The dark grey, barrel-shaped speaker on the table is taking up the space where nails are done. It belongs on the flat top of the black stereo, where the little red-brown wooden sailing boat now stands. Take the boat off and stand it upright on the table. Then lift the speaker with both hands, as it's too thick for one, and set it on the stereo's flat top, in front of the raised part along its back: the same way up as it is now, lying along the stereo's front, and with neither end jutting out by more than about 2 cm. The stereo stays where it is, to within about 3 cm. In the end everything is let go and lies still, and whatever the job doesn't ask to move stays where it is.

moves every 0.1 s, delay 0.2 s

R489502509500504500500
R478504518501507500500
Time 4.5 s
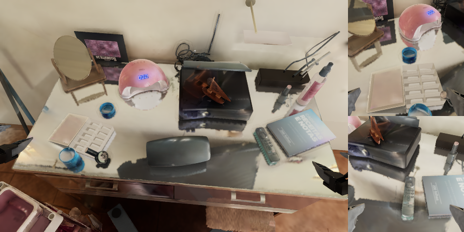C556 R599630305477559577596500529082e599595179 L398631323535558573590501456082e379606199

R460506527502509500491
R454508534502512500491
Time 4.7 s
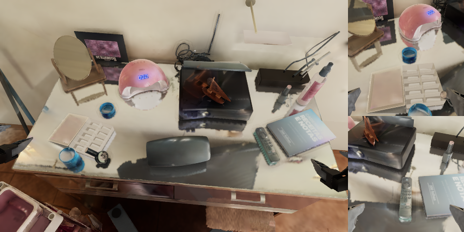C556 R597631308481559579597499523082e599596180 L398631323535558573590501456082e379606199

R446508536501511500489
R445507537501511500493
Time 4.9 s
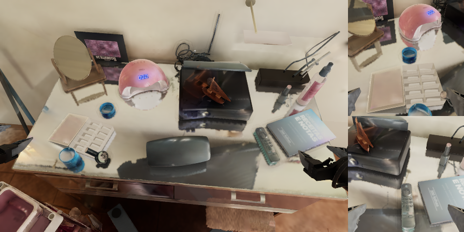C556 R591633314490557581599499513076e601597184 L398631323535558573590501456082e379606199

R443507538502511499491
R442509537501510498493
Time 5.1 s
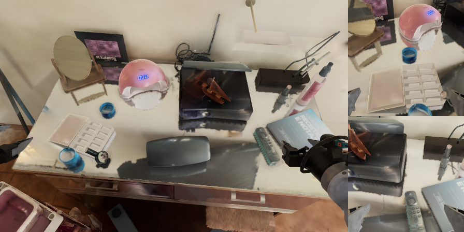C556 R582634322499556583600500501070e606596194 L398631323535558573590501456082e379606199

R441510537500509498490
R442511538501510498493
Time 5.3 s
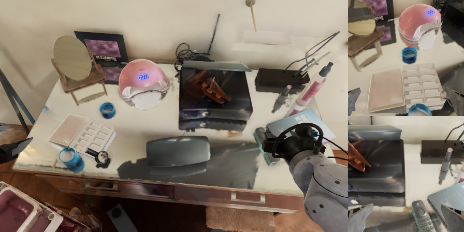C556 R573635329509555583599500489064e610591211 L398631323535558573590501456082e379606199

R442512538501510498491
R441512538500510498493
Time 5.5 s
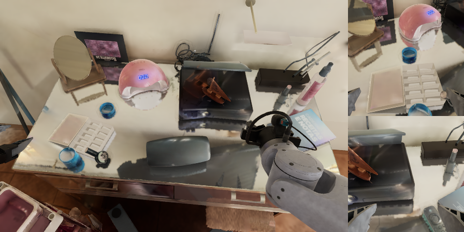C556 R564637337518554582598501478058e609583233 L398631323535558573590501456082e379606199

R442511538501511498490
R441511538502511499493
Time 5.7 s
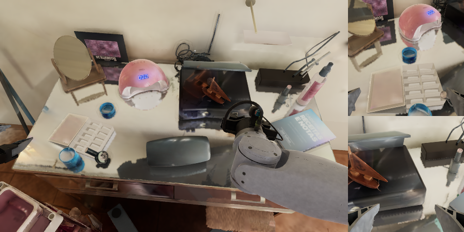C556 R554639345527553580595500468052e601579254 L398631323535558573590501456082e379606199

R443512536501511500491
R446511535501512500494e421502545
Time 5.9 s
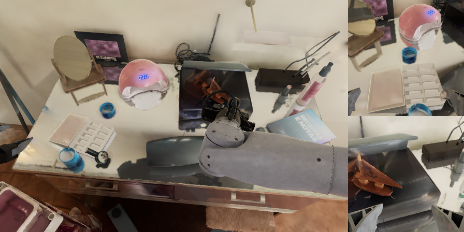C556 R545641353535552578591499459046e588579270 L398631323535558573590501456082e379606199

R456509528501510500493e430497531
R464501524502507498500
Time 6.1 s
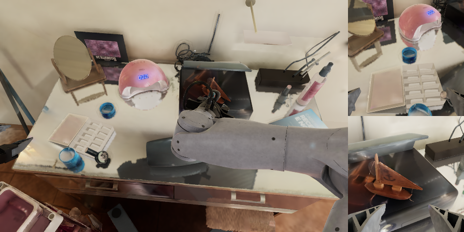C556 R535643360543552574587500450040e574581281 L398631323535558573590501456082e379606199

R481500513501503499500
R491502503
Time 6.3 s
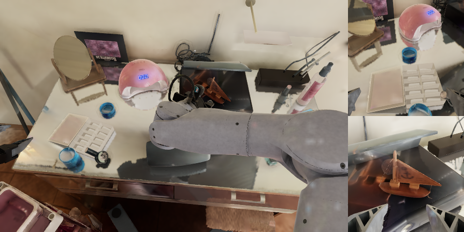C556 R527645366548551571583500444036e561581286 L398631323535558573590501456082e379606199

hold
hold
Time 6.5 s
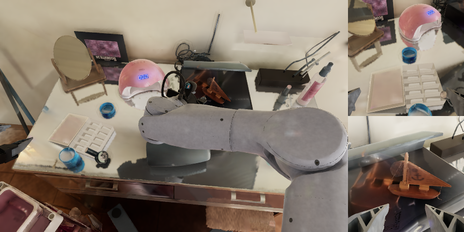C556 R524645368549550571582500443035e556582288 L398631323535558573590501456082e379606199

hold
R508503513
R517504526
R528505538501502499493
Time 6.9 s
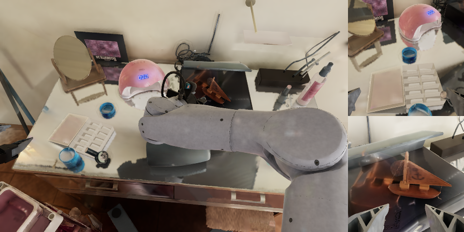C556 R524645369549550571582500443035e556582288 L398631323535558573590501456082e379606199

R533507544501502499493e495507502
R527508535500502500491e493506502
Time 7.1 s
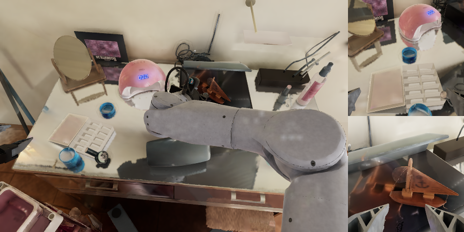C556 R528646375549550572583500444033e556583288 L398631323535558573590501456082e379606199

R520504526500501499495
R512504517500500500495
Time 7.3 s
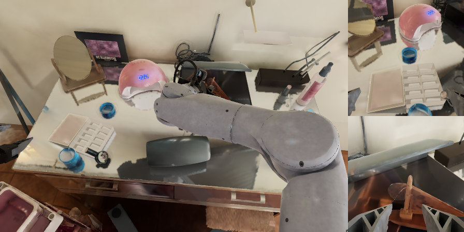C556 R534647384549550571582500443027e555585288 L398631323535558573590501456082e379606199

R510505511
R505503505500501500478
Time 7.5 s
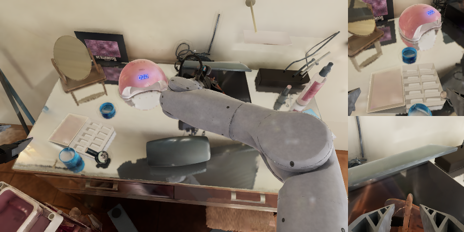C556 R538648389550550571582500443023e554586289 L398631323535558573590501456082e379606199

R501501501500501500479
R499501500500500500492
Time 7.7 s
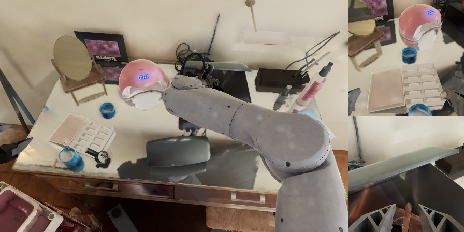C556 R539649391550550571582500443015e554587289 L398631323535558573590501456082e379606199

hold
hold
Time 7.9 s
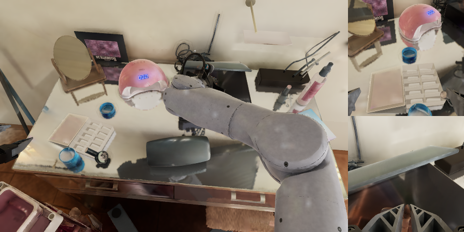C556 R539649391550550571582500442005e554588289 L398631323535558573590501456082e379606199

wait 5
R503490493499499500496
R506480486
R515481468501494500496
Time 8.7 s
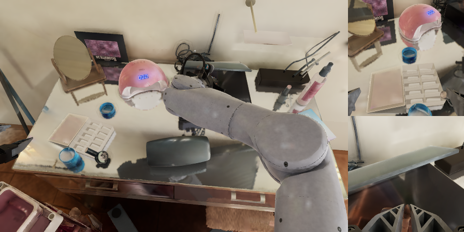C556 R539649390550550571582500443005e554587288 L398631323535558573590501456082e379606199

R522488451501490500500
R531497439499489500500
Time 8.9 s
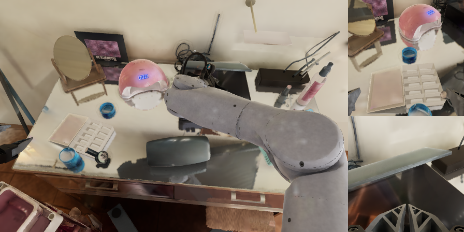C556 R540645386548550572583500445001e560583287 L398631323535558573590501456082e379606199

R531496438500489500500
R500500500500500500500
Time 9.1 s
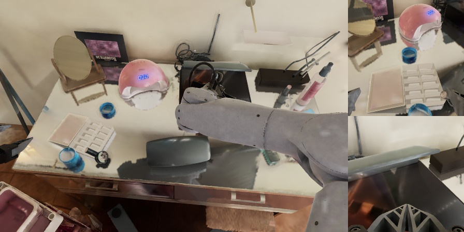C556 R544644375542550576588499452000e572578281 L398631323535558573590501456082e379606199

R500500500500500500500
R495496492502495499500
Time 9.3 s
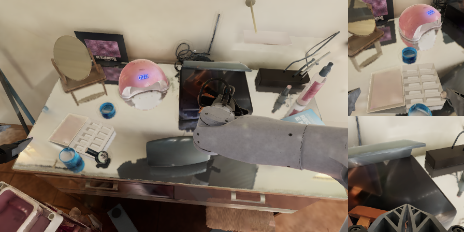C556 R549645366538550577590499456000e581576276 L398631323535558573590501456082e379606199

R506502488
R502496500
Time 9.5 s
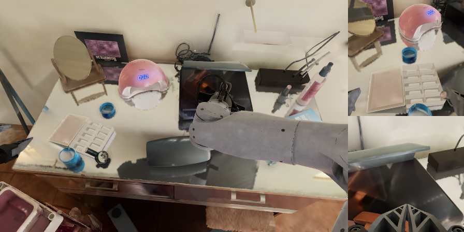C556 R547644367537549579591499458000e579576277 L398631323535558573590501456082e379606199

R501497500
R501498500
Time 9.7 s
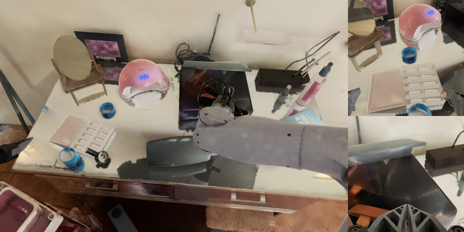C556 R548645365537550579591499458000e581576276 L398631323535558573590501456082e379606199

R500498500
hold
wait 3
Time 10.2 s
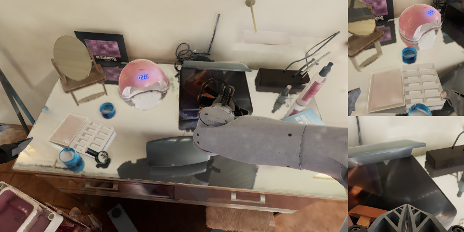C556 R548644365537549579591499458000e581576276 L398631323535558573590501456082e379606199

R490503497498503502534
R479507494496505503534
R461511492494506504524
R452514488492508505506
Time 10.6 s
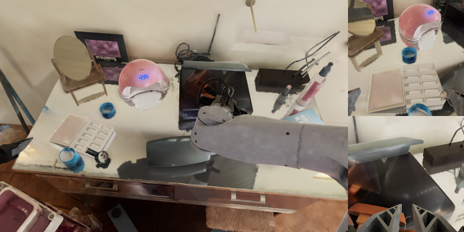C556 R546645364539551576589499455019e579576277 L398631323535558573590501456082e379606199

R446514488492508505500e451501522
R447515488492508505500e449499519
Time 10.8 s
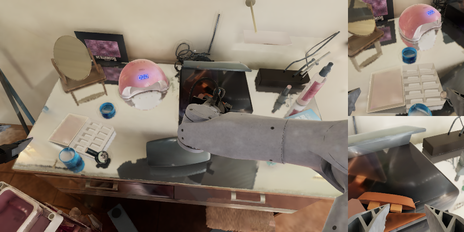C556 R539647362542557571586500449034e573577281 L398631323535558573590501456082e379606199

R457509493494506503500
R466507495496504503500
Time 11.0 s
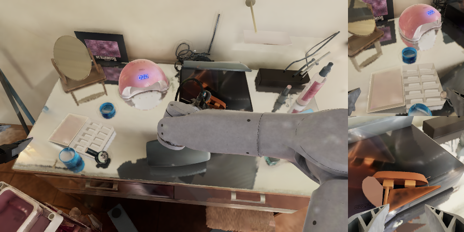C556 R529651359544563564582500443034e564577285 L398631323535558573590501456082e379606199

R482505497498502502500
R492502498e491494501
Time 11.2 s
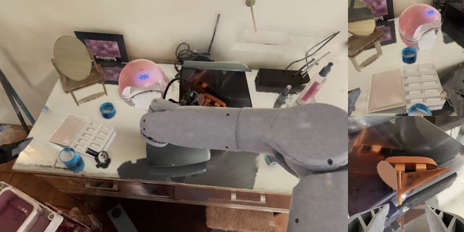C556 R522652358546566559580499439034e557578287 L398631323535558573590501456082e379606199

R499501500e495493500
R499498502
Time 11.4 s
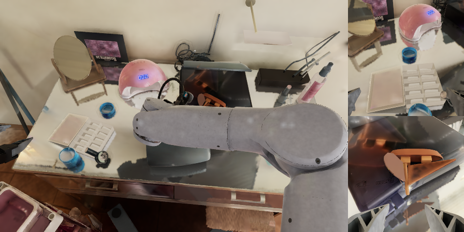C556 R519654357545568558579499439034e554578288 L398631323535558573590501456082e379606199

hold
hold
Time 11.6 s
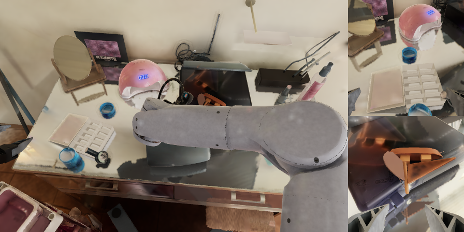C556 R519654357546568558579499439034e553577288 L398631323535558573590501456082e379606199

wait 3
R505513508501500500495
R511526516501499500495
R516532516500500500492
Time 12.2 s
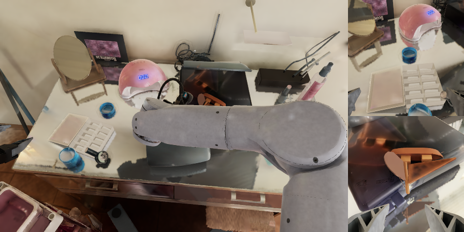C556 R519654358545567559579500439033e553578288 L398631323535558573590501456082e379606199

R516530516500500500494e497512502
R513521512500500500494e495506501
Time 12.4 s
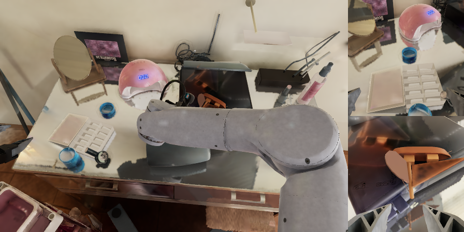C556 R521659361544567560580501440029e553581288 L398631323535558573590501456082e379606199

R509512509
R505508506
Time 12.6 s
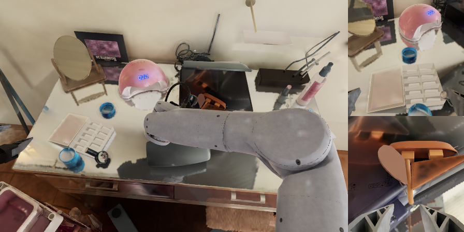C556 R524665365544567560580501440024e553583289 L398631323535558573590501456082e379606199

R505507504
R502504503500500499478
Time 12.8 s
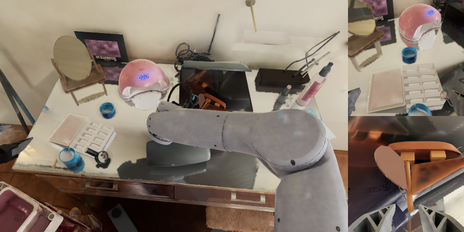C556 R525667366544567560580501440022e552584289 L398631323535558573590501456082e379606199

R501502501500500499478
R500501499500500500492
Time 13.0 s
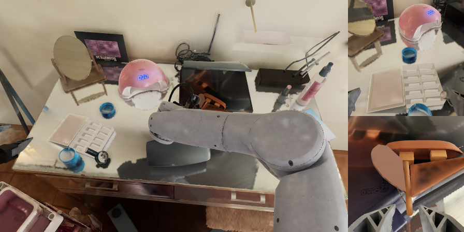C556 R526668367544567560580501440016e552585289 L398631323535558573590501456082e379606199

hold
hold
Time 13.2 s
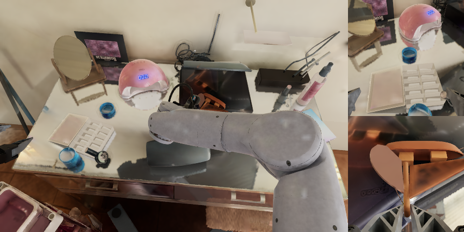C556 R526668367545567560580501440006e552585289 L398631323535558573590501456082e379606199

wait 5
R500490500
R500480500
R509469496495494496496
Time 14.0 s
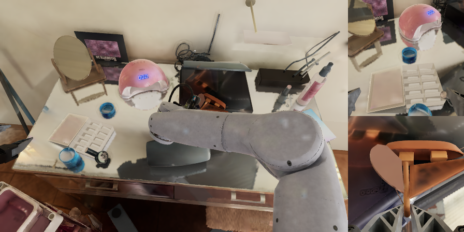C556 R526668367545567560580501439006e552585289 L398631323535558573590501456082e379606199

R519464489490488493496
R532472484487484490496
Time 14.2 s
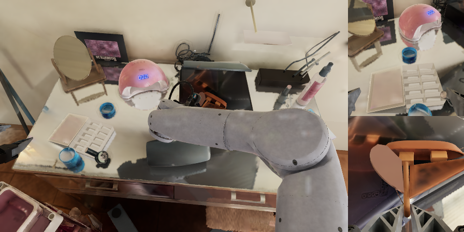C556 R526664366544568559581498441006e554581288 L398631323535558573590501456082e379606199

R538483480484481488496
R540489477482481488496
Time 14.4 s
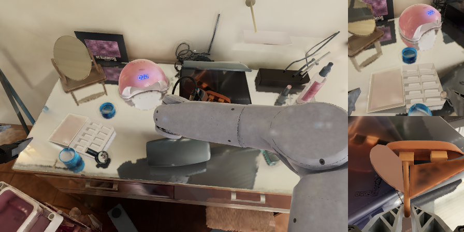C556 R530658363542570557586488451006e560575286 L398631323535558573590501456082e379606199

R540488477483481488496
R540489477483480488496
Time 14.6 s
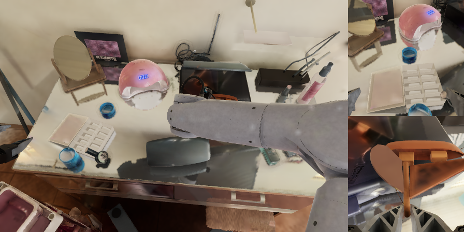C556 R538656358541574553591474467006e567570282 L398631323535558573590501456082e379606199

R540490477482480488496
R535491480483481488496
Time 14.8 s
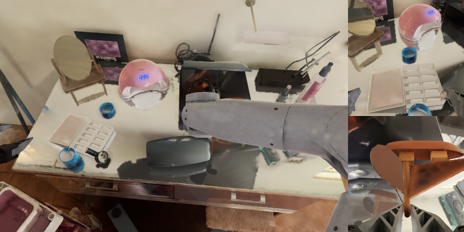C556 R546655352540578549592462486006e573565278 L398631323535558573590501456082e379606199

R530493483483481488496
R522497487482481487496
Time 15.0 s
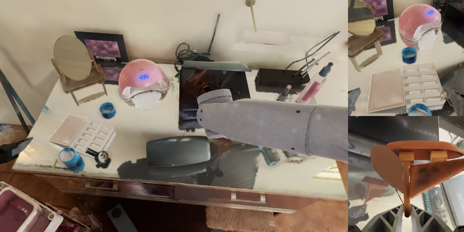C556 R553654347540581544588453506006e577561273 L398631323535558573590501456082e379606199

R517500491482481487496
R513502495483480488496
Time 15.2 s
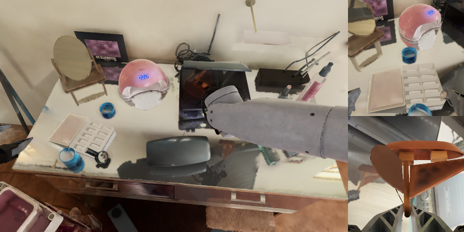C556 R558653343541583539581448526006e580559271 L398631323535558573590501456082e379606199

R511503495482480488496e476481505
R509505494482481488496e454467509
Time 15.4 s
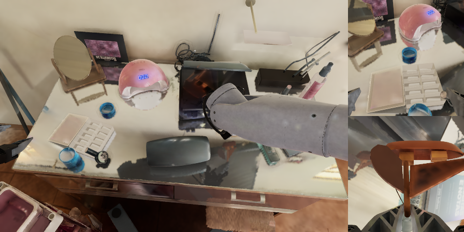C556 R562654341543584534571445545006e579558271 L398631323535558573590501456082e379606199

R511499498482479484496
R510498500482478484496
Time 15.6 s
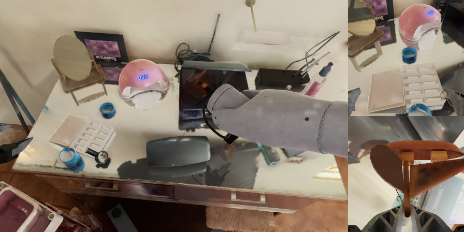C556 R563656339544585528560449562006e575555272 L398631323535558573590501456082e379606199

R508502499482479485496
R507505498483480486496e446490510
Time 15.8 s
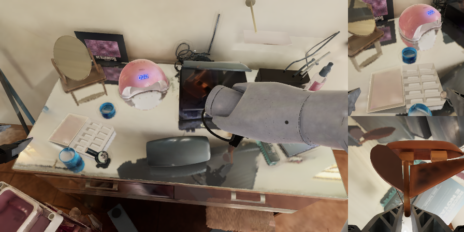C556 R565657338549584524543453577006e566551274 L398631323535558573590501456082e379606199

R506505498483479486496e440492509
R508502500482478484496
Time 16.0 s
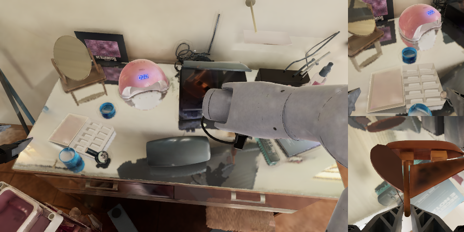C556 R567658337553583520527462589006e558549276 L398631323535558573590501456082e379606199

R507505500482479485496
R506510499483479486496
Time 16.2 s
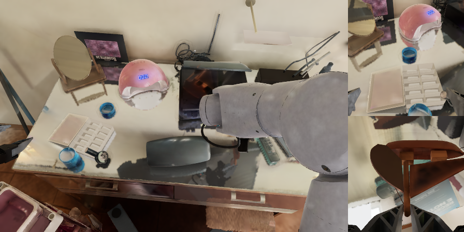C556 R568660336558580517509473596006e547548278 L398631323535558573590501456082e379606199

R505513498483480487496
R503513498488487492496
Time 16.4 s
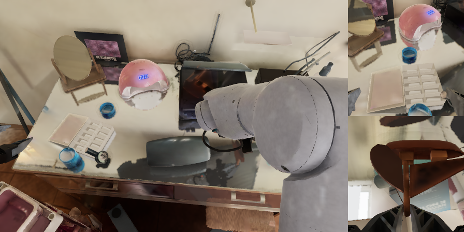C556 R570661336563576516491486599006e540550280 L398631323535558573590501456082e379606199

R501511500494493495496
R500507501498497498496
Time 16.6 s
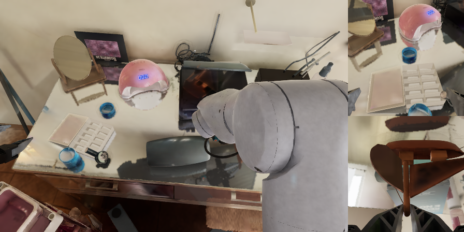C556 R571664335566573516478498598006e535553281 L398631323535558573590501456082e379606199

R499506501
R499503502
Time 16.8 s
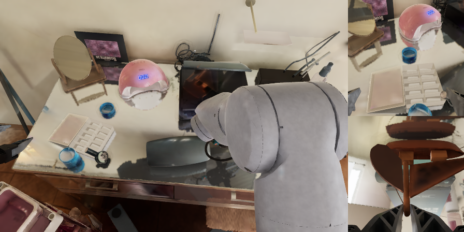C556 R571666335568572516475502597006e533555282 L398631323535558573590501456082e379606199

R500501502
hold
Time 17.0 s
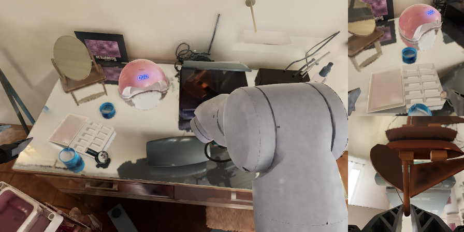C556 R571667335568572516474503597006e533556282 L398631323535558573590501456082e379606199

hold
hold
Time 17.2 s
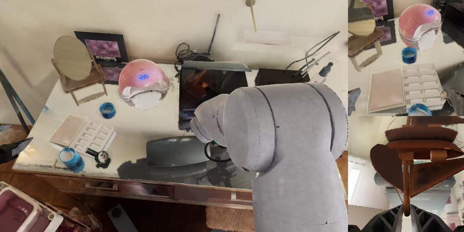C556 R571667335568572516474503597006e533556282 L398631323535558573590501456082e379606199

R499501501 L511502499500503504500
R499503501 L523504498500507509500
R499503500500500500520 L539507496500512514500
R499502499500500500520 L547509495500514517500
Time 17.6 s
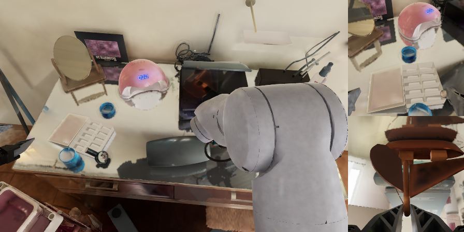C556 R571667335568572516474502597006e533556283 L400632322535559573588505453082e379606199

R493487498500500501540 L554510493500515518500
R486472497501499502540 L555511493500516519500
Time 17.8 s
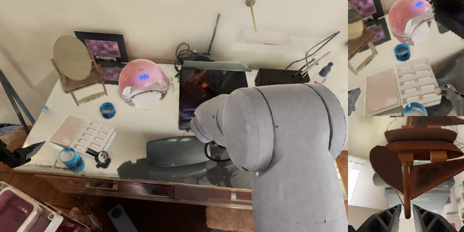C556 R571668335568572516474502597017e533556283 L408633322534563570583515446082e378604201

R477463495505497513540e525456474 L556511493500517519500
R472463490508496524528e548446462 L556510493500517519500
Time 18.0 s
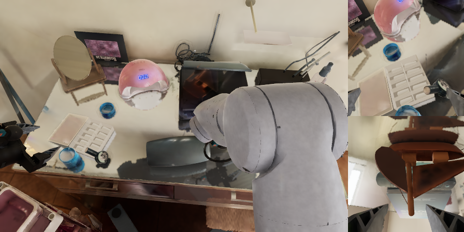C556 R570665334567573516474502597045e534554281 L418635321532567567574526438082e376601204

R475470489510496530515 L556511493500517519500
R479478489510496530505 L557512493500517519500
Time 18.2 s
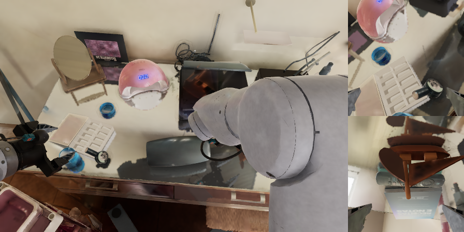C556 R564659333557579521471496596073e539545276 L429638319529572564563536431082e374598211

R481486488509496530500 L555516494500515518500
R482489489509496530500 L555519495500515516500
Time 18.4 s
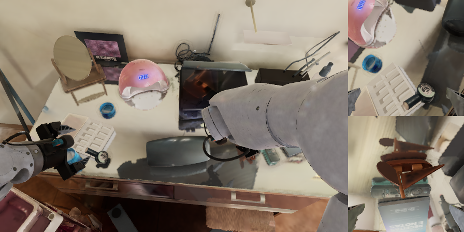C556 R558654331538588529469482594082e550537267 L440640318525575561549544425082e372593222

R482495489508497530500 L551525496500513515500
R480499490509497530500e563519468 L548529497500511513500
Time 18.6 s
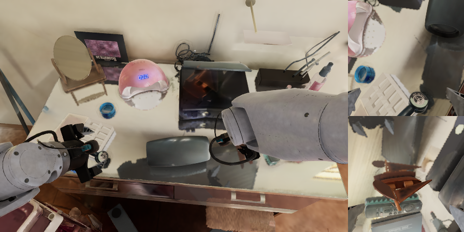C556 R554652329517592536470470591082e563534260 L450643318522578558536549421082e372587238

R476511491509496530500e559532478 L541531500500510512500
R472520491508496531500 L539533501500508509500
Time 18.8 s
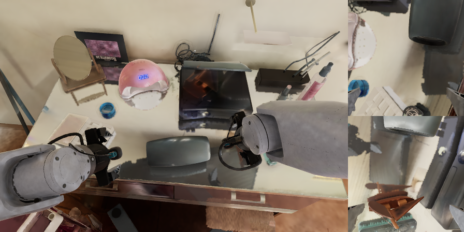C556 R550651328497590542475458587082e574536253 L461648318519580557526552419082e377580255

R477528492504498523500 L531527500499506506500e541490547
R482531494502500515500 L524521499499505504500e536486534
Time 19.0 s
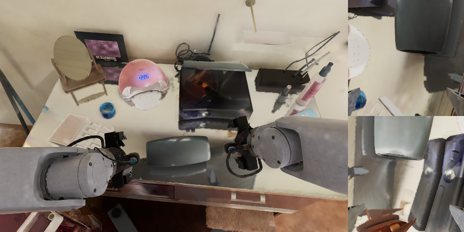C556 R544653327475584549481446582082e585542249 L468654318516581557517555418082e386576269

R490519498501500507500 L510509503501502503500
R498508497 L502504501
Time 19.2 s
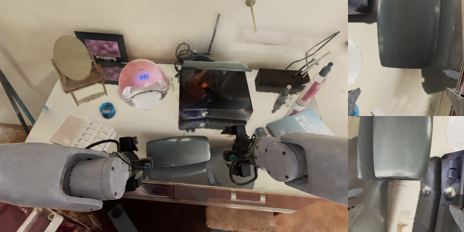C556 R539659326463577551489442580082e591549250 L475660318515582555512554417082e393575278

hold
R500498501
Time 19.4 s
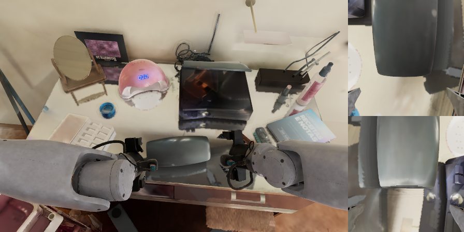C556 R538662325460576551491441580082e592552252 L476661318515582556510555417082e397574281

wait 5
R496507505 L504511508
R491514509 L507522515
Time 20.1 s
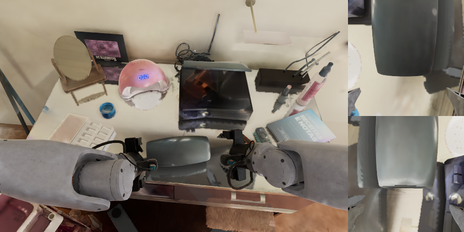C556 R538662325460576551491441580082e592553252 L476661318515582556510555417082e397574281

R489521512 L506530518e525498518
R487525514 L506533519499501501500e529495519
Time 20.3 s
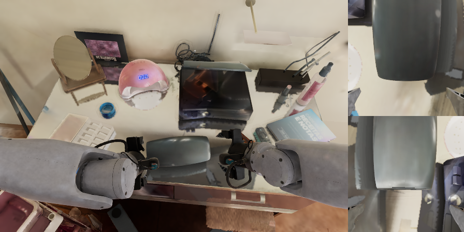C556 R536663326459575552491441580082e592554254 L477664321515581556510555417082e399574282

R490524513 L501526517
R492522511499499499500 L499519513
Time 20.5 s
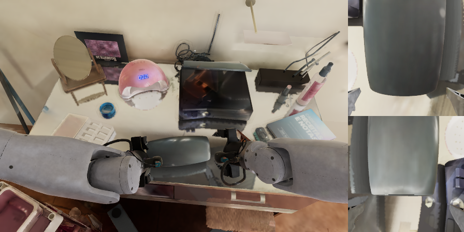C556 R534667329459575552492440580082e590556259 L479670324516582556511554417082e404575286

R495518509 L500514508e517493508
R496514507 L500510506e519488507
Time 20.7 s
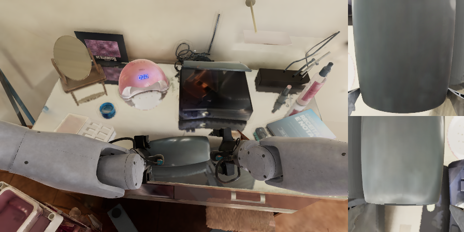C556 R532671332460576552491441580082e588559263 L479675328515582556509555417082e408574288

R496511505 L499504503
R496509505 L500501500
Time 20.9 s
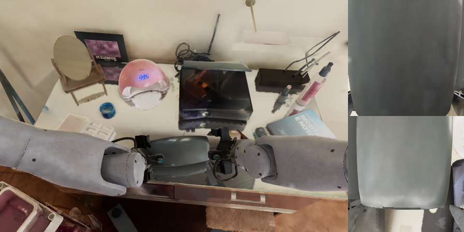C556 R532675334460576551491441580082e586562266 L480678329515582555510555417082e411574290

R495505503 Le510490502
R495502500 Le512488502
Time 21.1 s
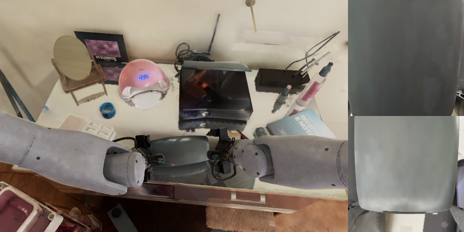C556 R531677335460576551491441580082e586563268 L480678330515582556509555417082e413572290

R495500500500499500460 L501500500500500501460
R495500500500499500460 L502500500500500500460
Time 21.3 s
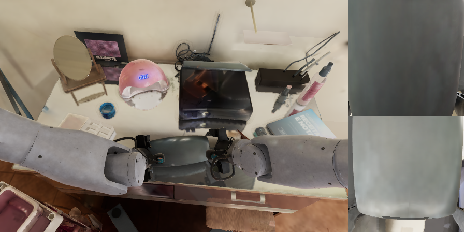C556 R531678335460576551491441580082e585564269 L480678330515582555510555417082e414571291

R495500500500500500460e502503500 L503500500500500500460
R496500500500500500460e502503499 L502500500e506495501
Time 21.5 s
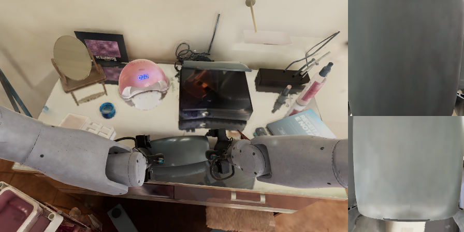C556 R531678335460576551490441580081e585564269 L480678330514582555509555417082e415570291

R496499500500499501460 L502500500
R496499500 L502500500
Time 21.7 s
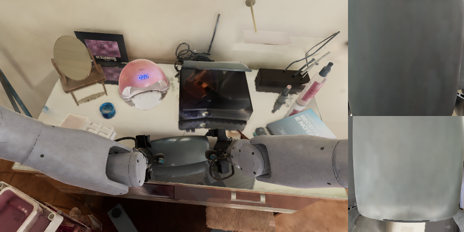C556 R531678335461577551490442581081e585564269 L480678330514582555509555417082e416570291

R496499500 L502500500
R496499500 L502500500
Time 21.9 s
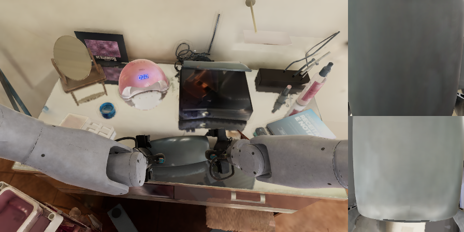C556 R531678335461577551490442581081e586564268 L480678330514582555509555417082e416569291

R496499500 L502500500
R496499500 L502500500
R496499500 L502500500
R496499500 L502500500
R496499500 L502500500
R496499500 L502500500
R496499500 L502500500
R495493500 L503493500
R495486501 L505487501
R500475508501500501490 L509476510501502499490
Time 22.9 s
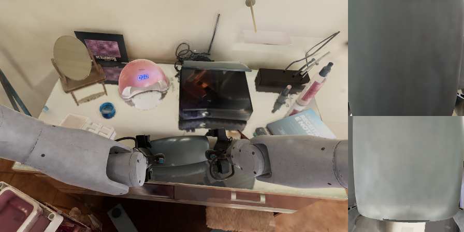C556 R531678335460577550490442581081e586564268 L480678330514582555509554417082e416569291

R505468516502501501490 L514468518501503499490
R511459525503502501490 L520459529502503499490
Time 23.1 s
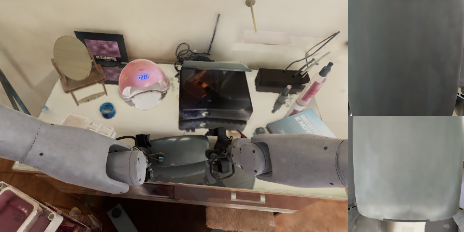C556 R531675335461577549490443582081e586563267 L480676330513583554509553416082e416567290

R515453530502502501490 L524453534502503499490
R519454536503503501490 L528455541503503498490
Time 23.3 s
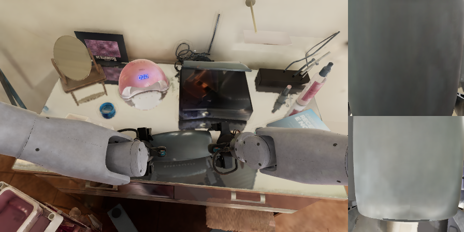C556 R533670338461578550492443582081e587560265 L482670333514583553507553415082e416563289

R521459540503503500490e503495493 L530459545503504498490
R523469543503503501490e501503501 L533468547502504499490
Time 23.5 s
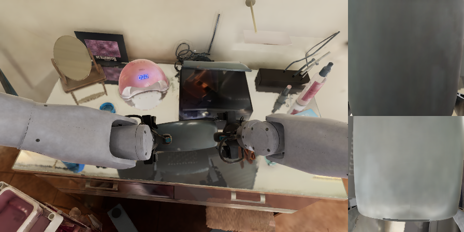C556 R537662343462578550493444582081e587557262 L486662340515584553506552415082e419559288

R525475546503503501490 L534474550503503499490
R527485546502503500490 L536484549502503498490
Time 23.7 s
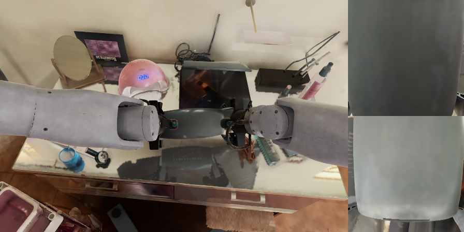C556 R542655350464578551495443582081e588556261 L491656348517583553504553415082e423556288

R526490547502502500490 L536489550502503498490
R526494547502502501490 L537492550502503499490
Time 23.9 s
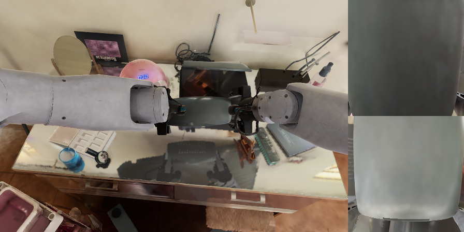C556 R548652359465577553497443582081e587558263 L497653358518583553502553415082e430556290

R526496548502503501490 L537494550502503499490
R524500545501503500490 L535498547501503499490
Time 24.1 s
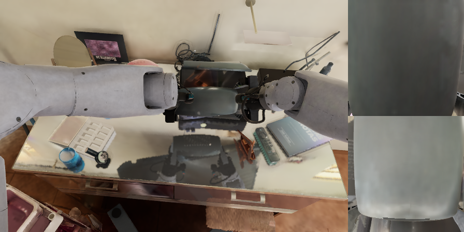C556 R555650368465577553498442582081e585561267 L503652368519583553501553415082e438559292

R523504544 L533501545501503499490
R513511530 L524508530
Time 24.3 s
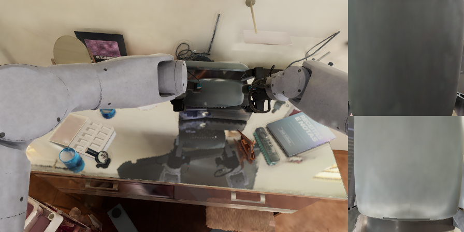C556 R561650376466577554500443582081e582566272 L510652377520583552499553415082e447565294

R505517517502501500490 L516513515
R499516507 L510512504
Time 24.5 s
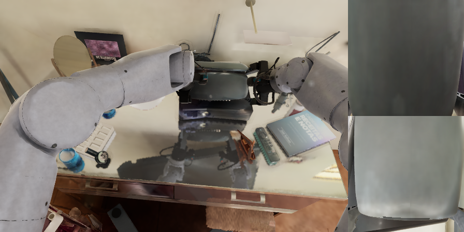C556 R566652384467577554500443582082e578573277 L514653386521583552498553415082e456572295

R497509505 L508506502
R496504505 L507500502
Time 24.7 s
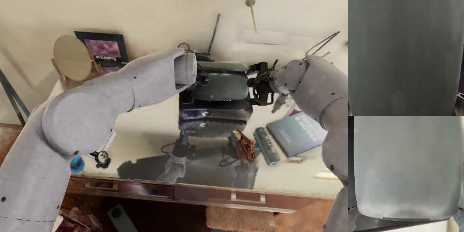C556 R567656385468577554501443582082e576578279 L516658387520583552498553415082e459577296

R496502504 L507499502
R496501502 L507499501
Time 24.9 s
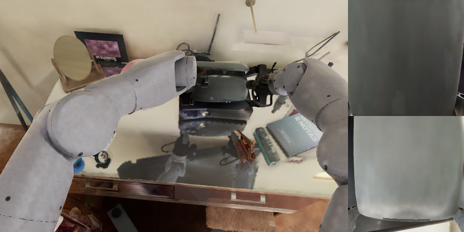C556 R567658386468577555501442582082e576580280 L516659388520583552498553415082e459578296

R495500501 L507499500
R500500500 L500500500500500500490
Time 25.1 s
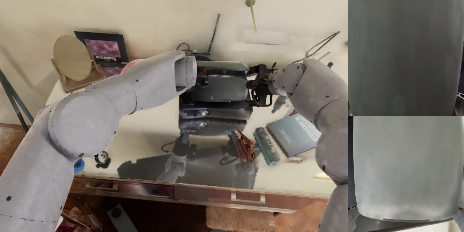C556 R567658386468577555501442581082e576580280 L516659388521583552498554416082e460579296

L500500500
hold
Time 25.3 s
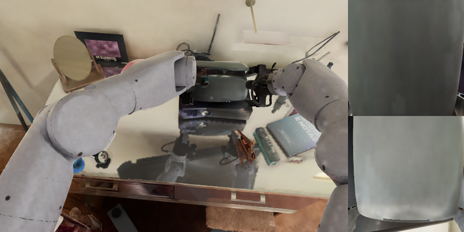C556 R567658386468577556501442581082e576580280 L516659388521583552499554416082e459579296

hold
hold
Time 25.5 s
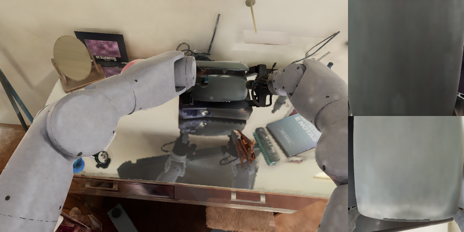C556 R567658386467576556501441581082e576580280 L516659388521583552499554416082e459579296

R501500500500500500514 L499500499500500500514
R503500500 L498500499
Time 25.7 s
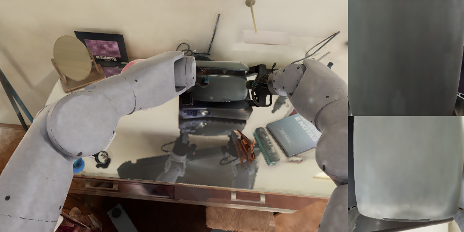C556 R567658386467576556501441581081e576580280 L516659388521583552499554416082e459579296

R507500499 L494498499
R510498499 L495495498
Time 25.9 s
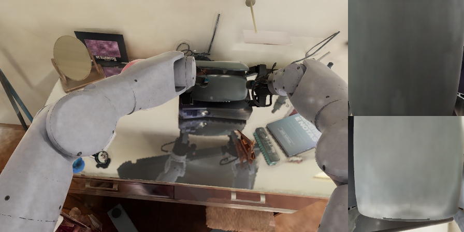C556 R567658386467576556501441581082e576580280 L515660388520583552499554416082e459579296

R514494496 L492488497
R517490493 L490484494
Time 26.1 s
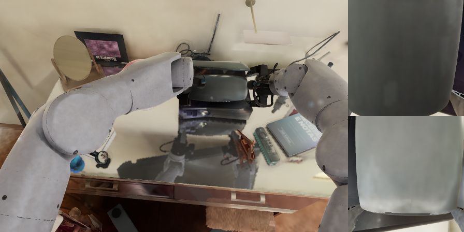C556 R569658386467576555501441581082e576581280 L512661388519583552500553415082e457578296

R517478484 L491472487e485462493
R514468478 L493463480e483455489
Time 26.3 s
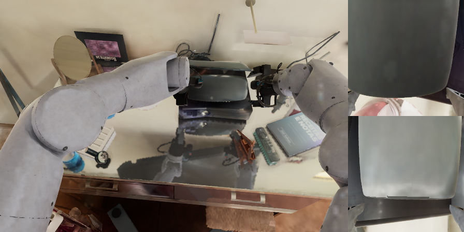C556 R571657385467576556501441581082e578580279 L510659387519583552499553415082e454574296

R511464480 L493461482
R510468482 L495466483
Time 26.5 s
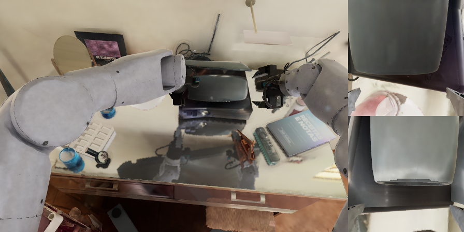C556 R574653381467577555501442582082e581575275 L507654383520583551500552415082e450568295

R506482490 L501480490
R503493497 L503491497
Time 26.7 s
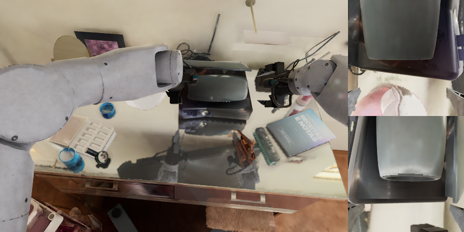C556 R576647377467577555501442581082e585569271 L505648380519583552499553415082e446561293

L503497499
L504496500
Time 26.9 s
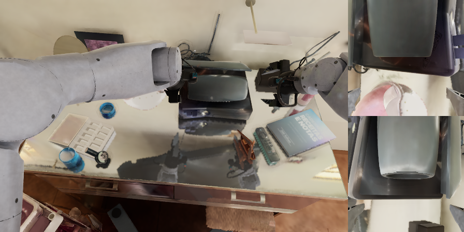C556 R577643375467576556501441581082e586566269 L505645378520583552499553415082e445558292

L504496501
L504496501
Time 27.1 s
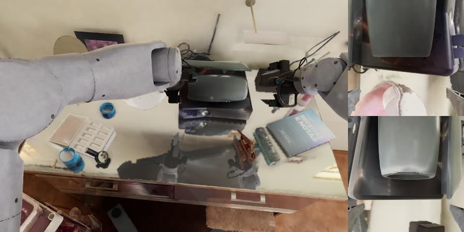C556 R577643375467576556501441581082e586566268 L505645378520583552499553415082e445558292

L502498501
hold
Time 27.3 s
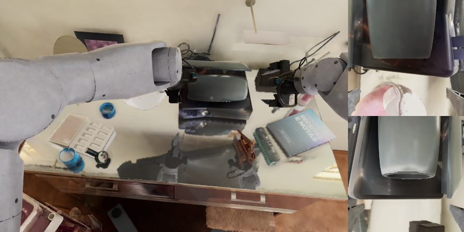C556 R577643375467576556501441581082e586566268 L505644378520583552499553415082e445558292

hold
hold
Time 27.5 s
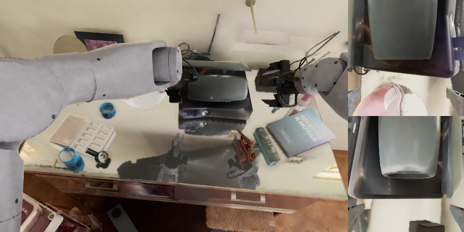C556 R577643375467576556501441581082e586566268 L505644378520583552499553415082e445558292

hold
hold
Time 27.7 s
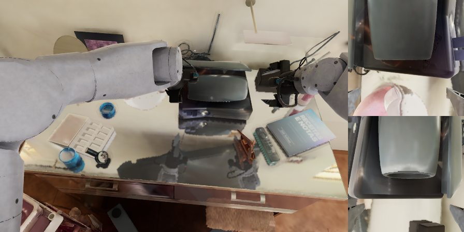C556 R577643375467576556501441581082e586566268 L505644378520583552499553415082e445558292

hold
hold
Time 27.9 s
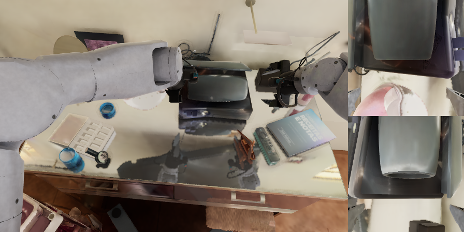C556 R577643375467576556501441581082e586566268 L505644378520583552499553416082e445558292

hold
hold
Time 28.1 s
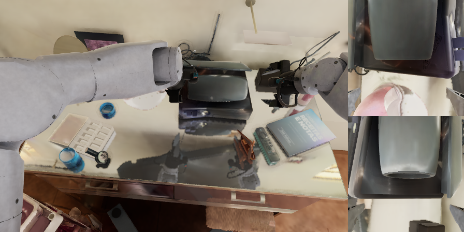C556 R577643375467576556501441581082e586566268 L505644378520583552499554416082e445558292

hold
hold
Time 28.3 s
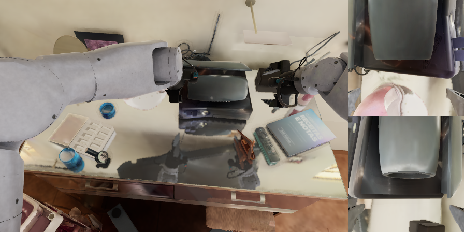C556 R577643375467576556501441581082e586566268 L505644378520583552499554416082e445558292

hold
hold
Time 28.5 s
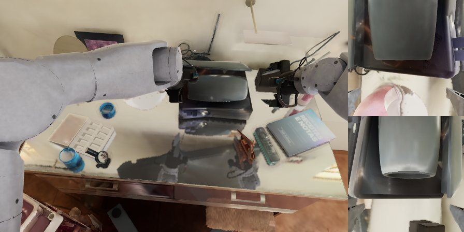C556 R577643375467576556501441581082e586566268 L505644378520583552499554416082e445558292

hold
hold
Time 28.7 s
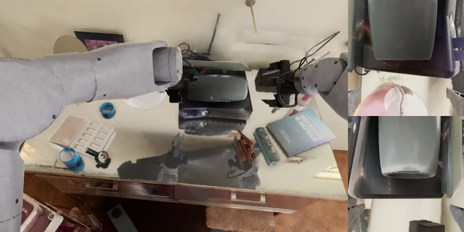C556 R577643375467576556501441581082e586566268 L505644378520583552499554416082e445558292

done
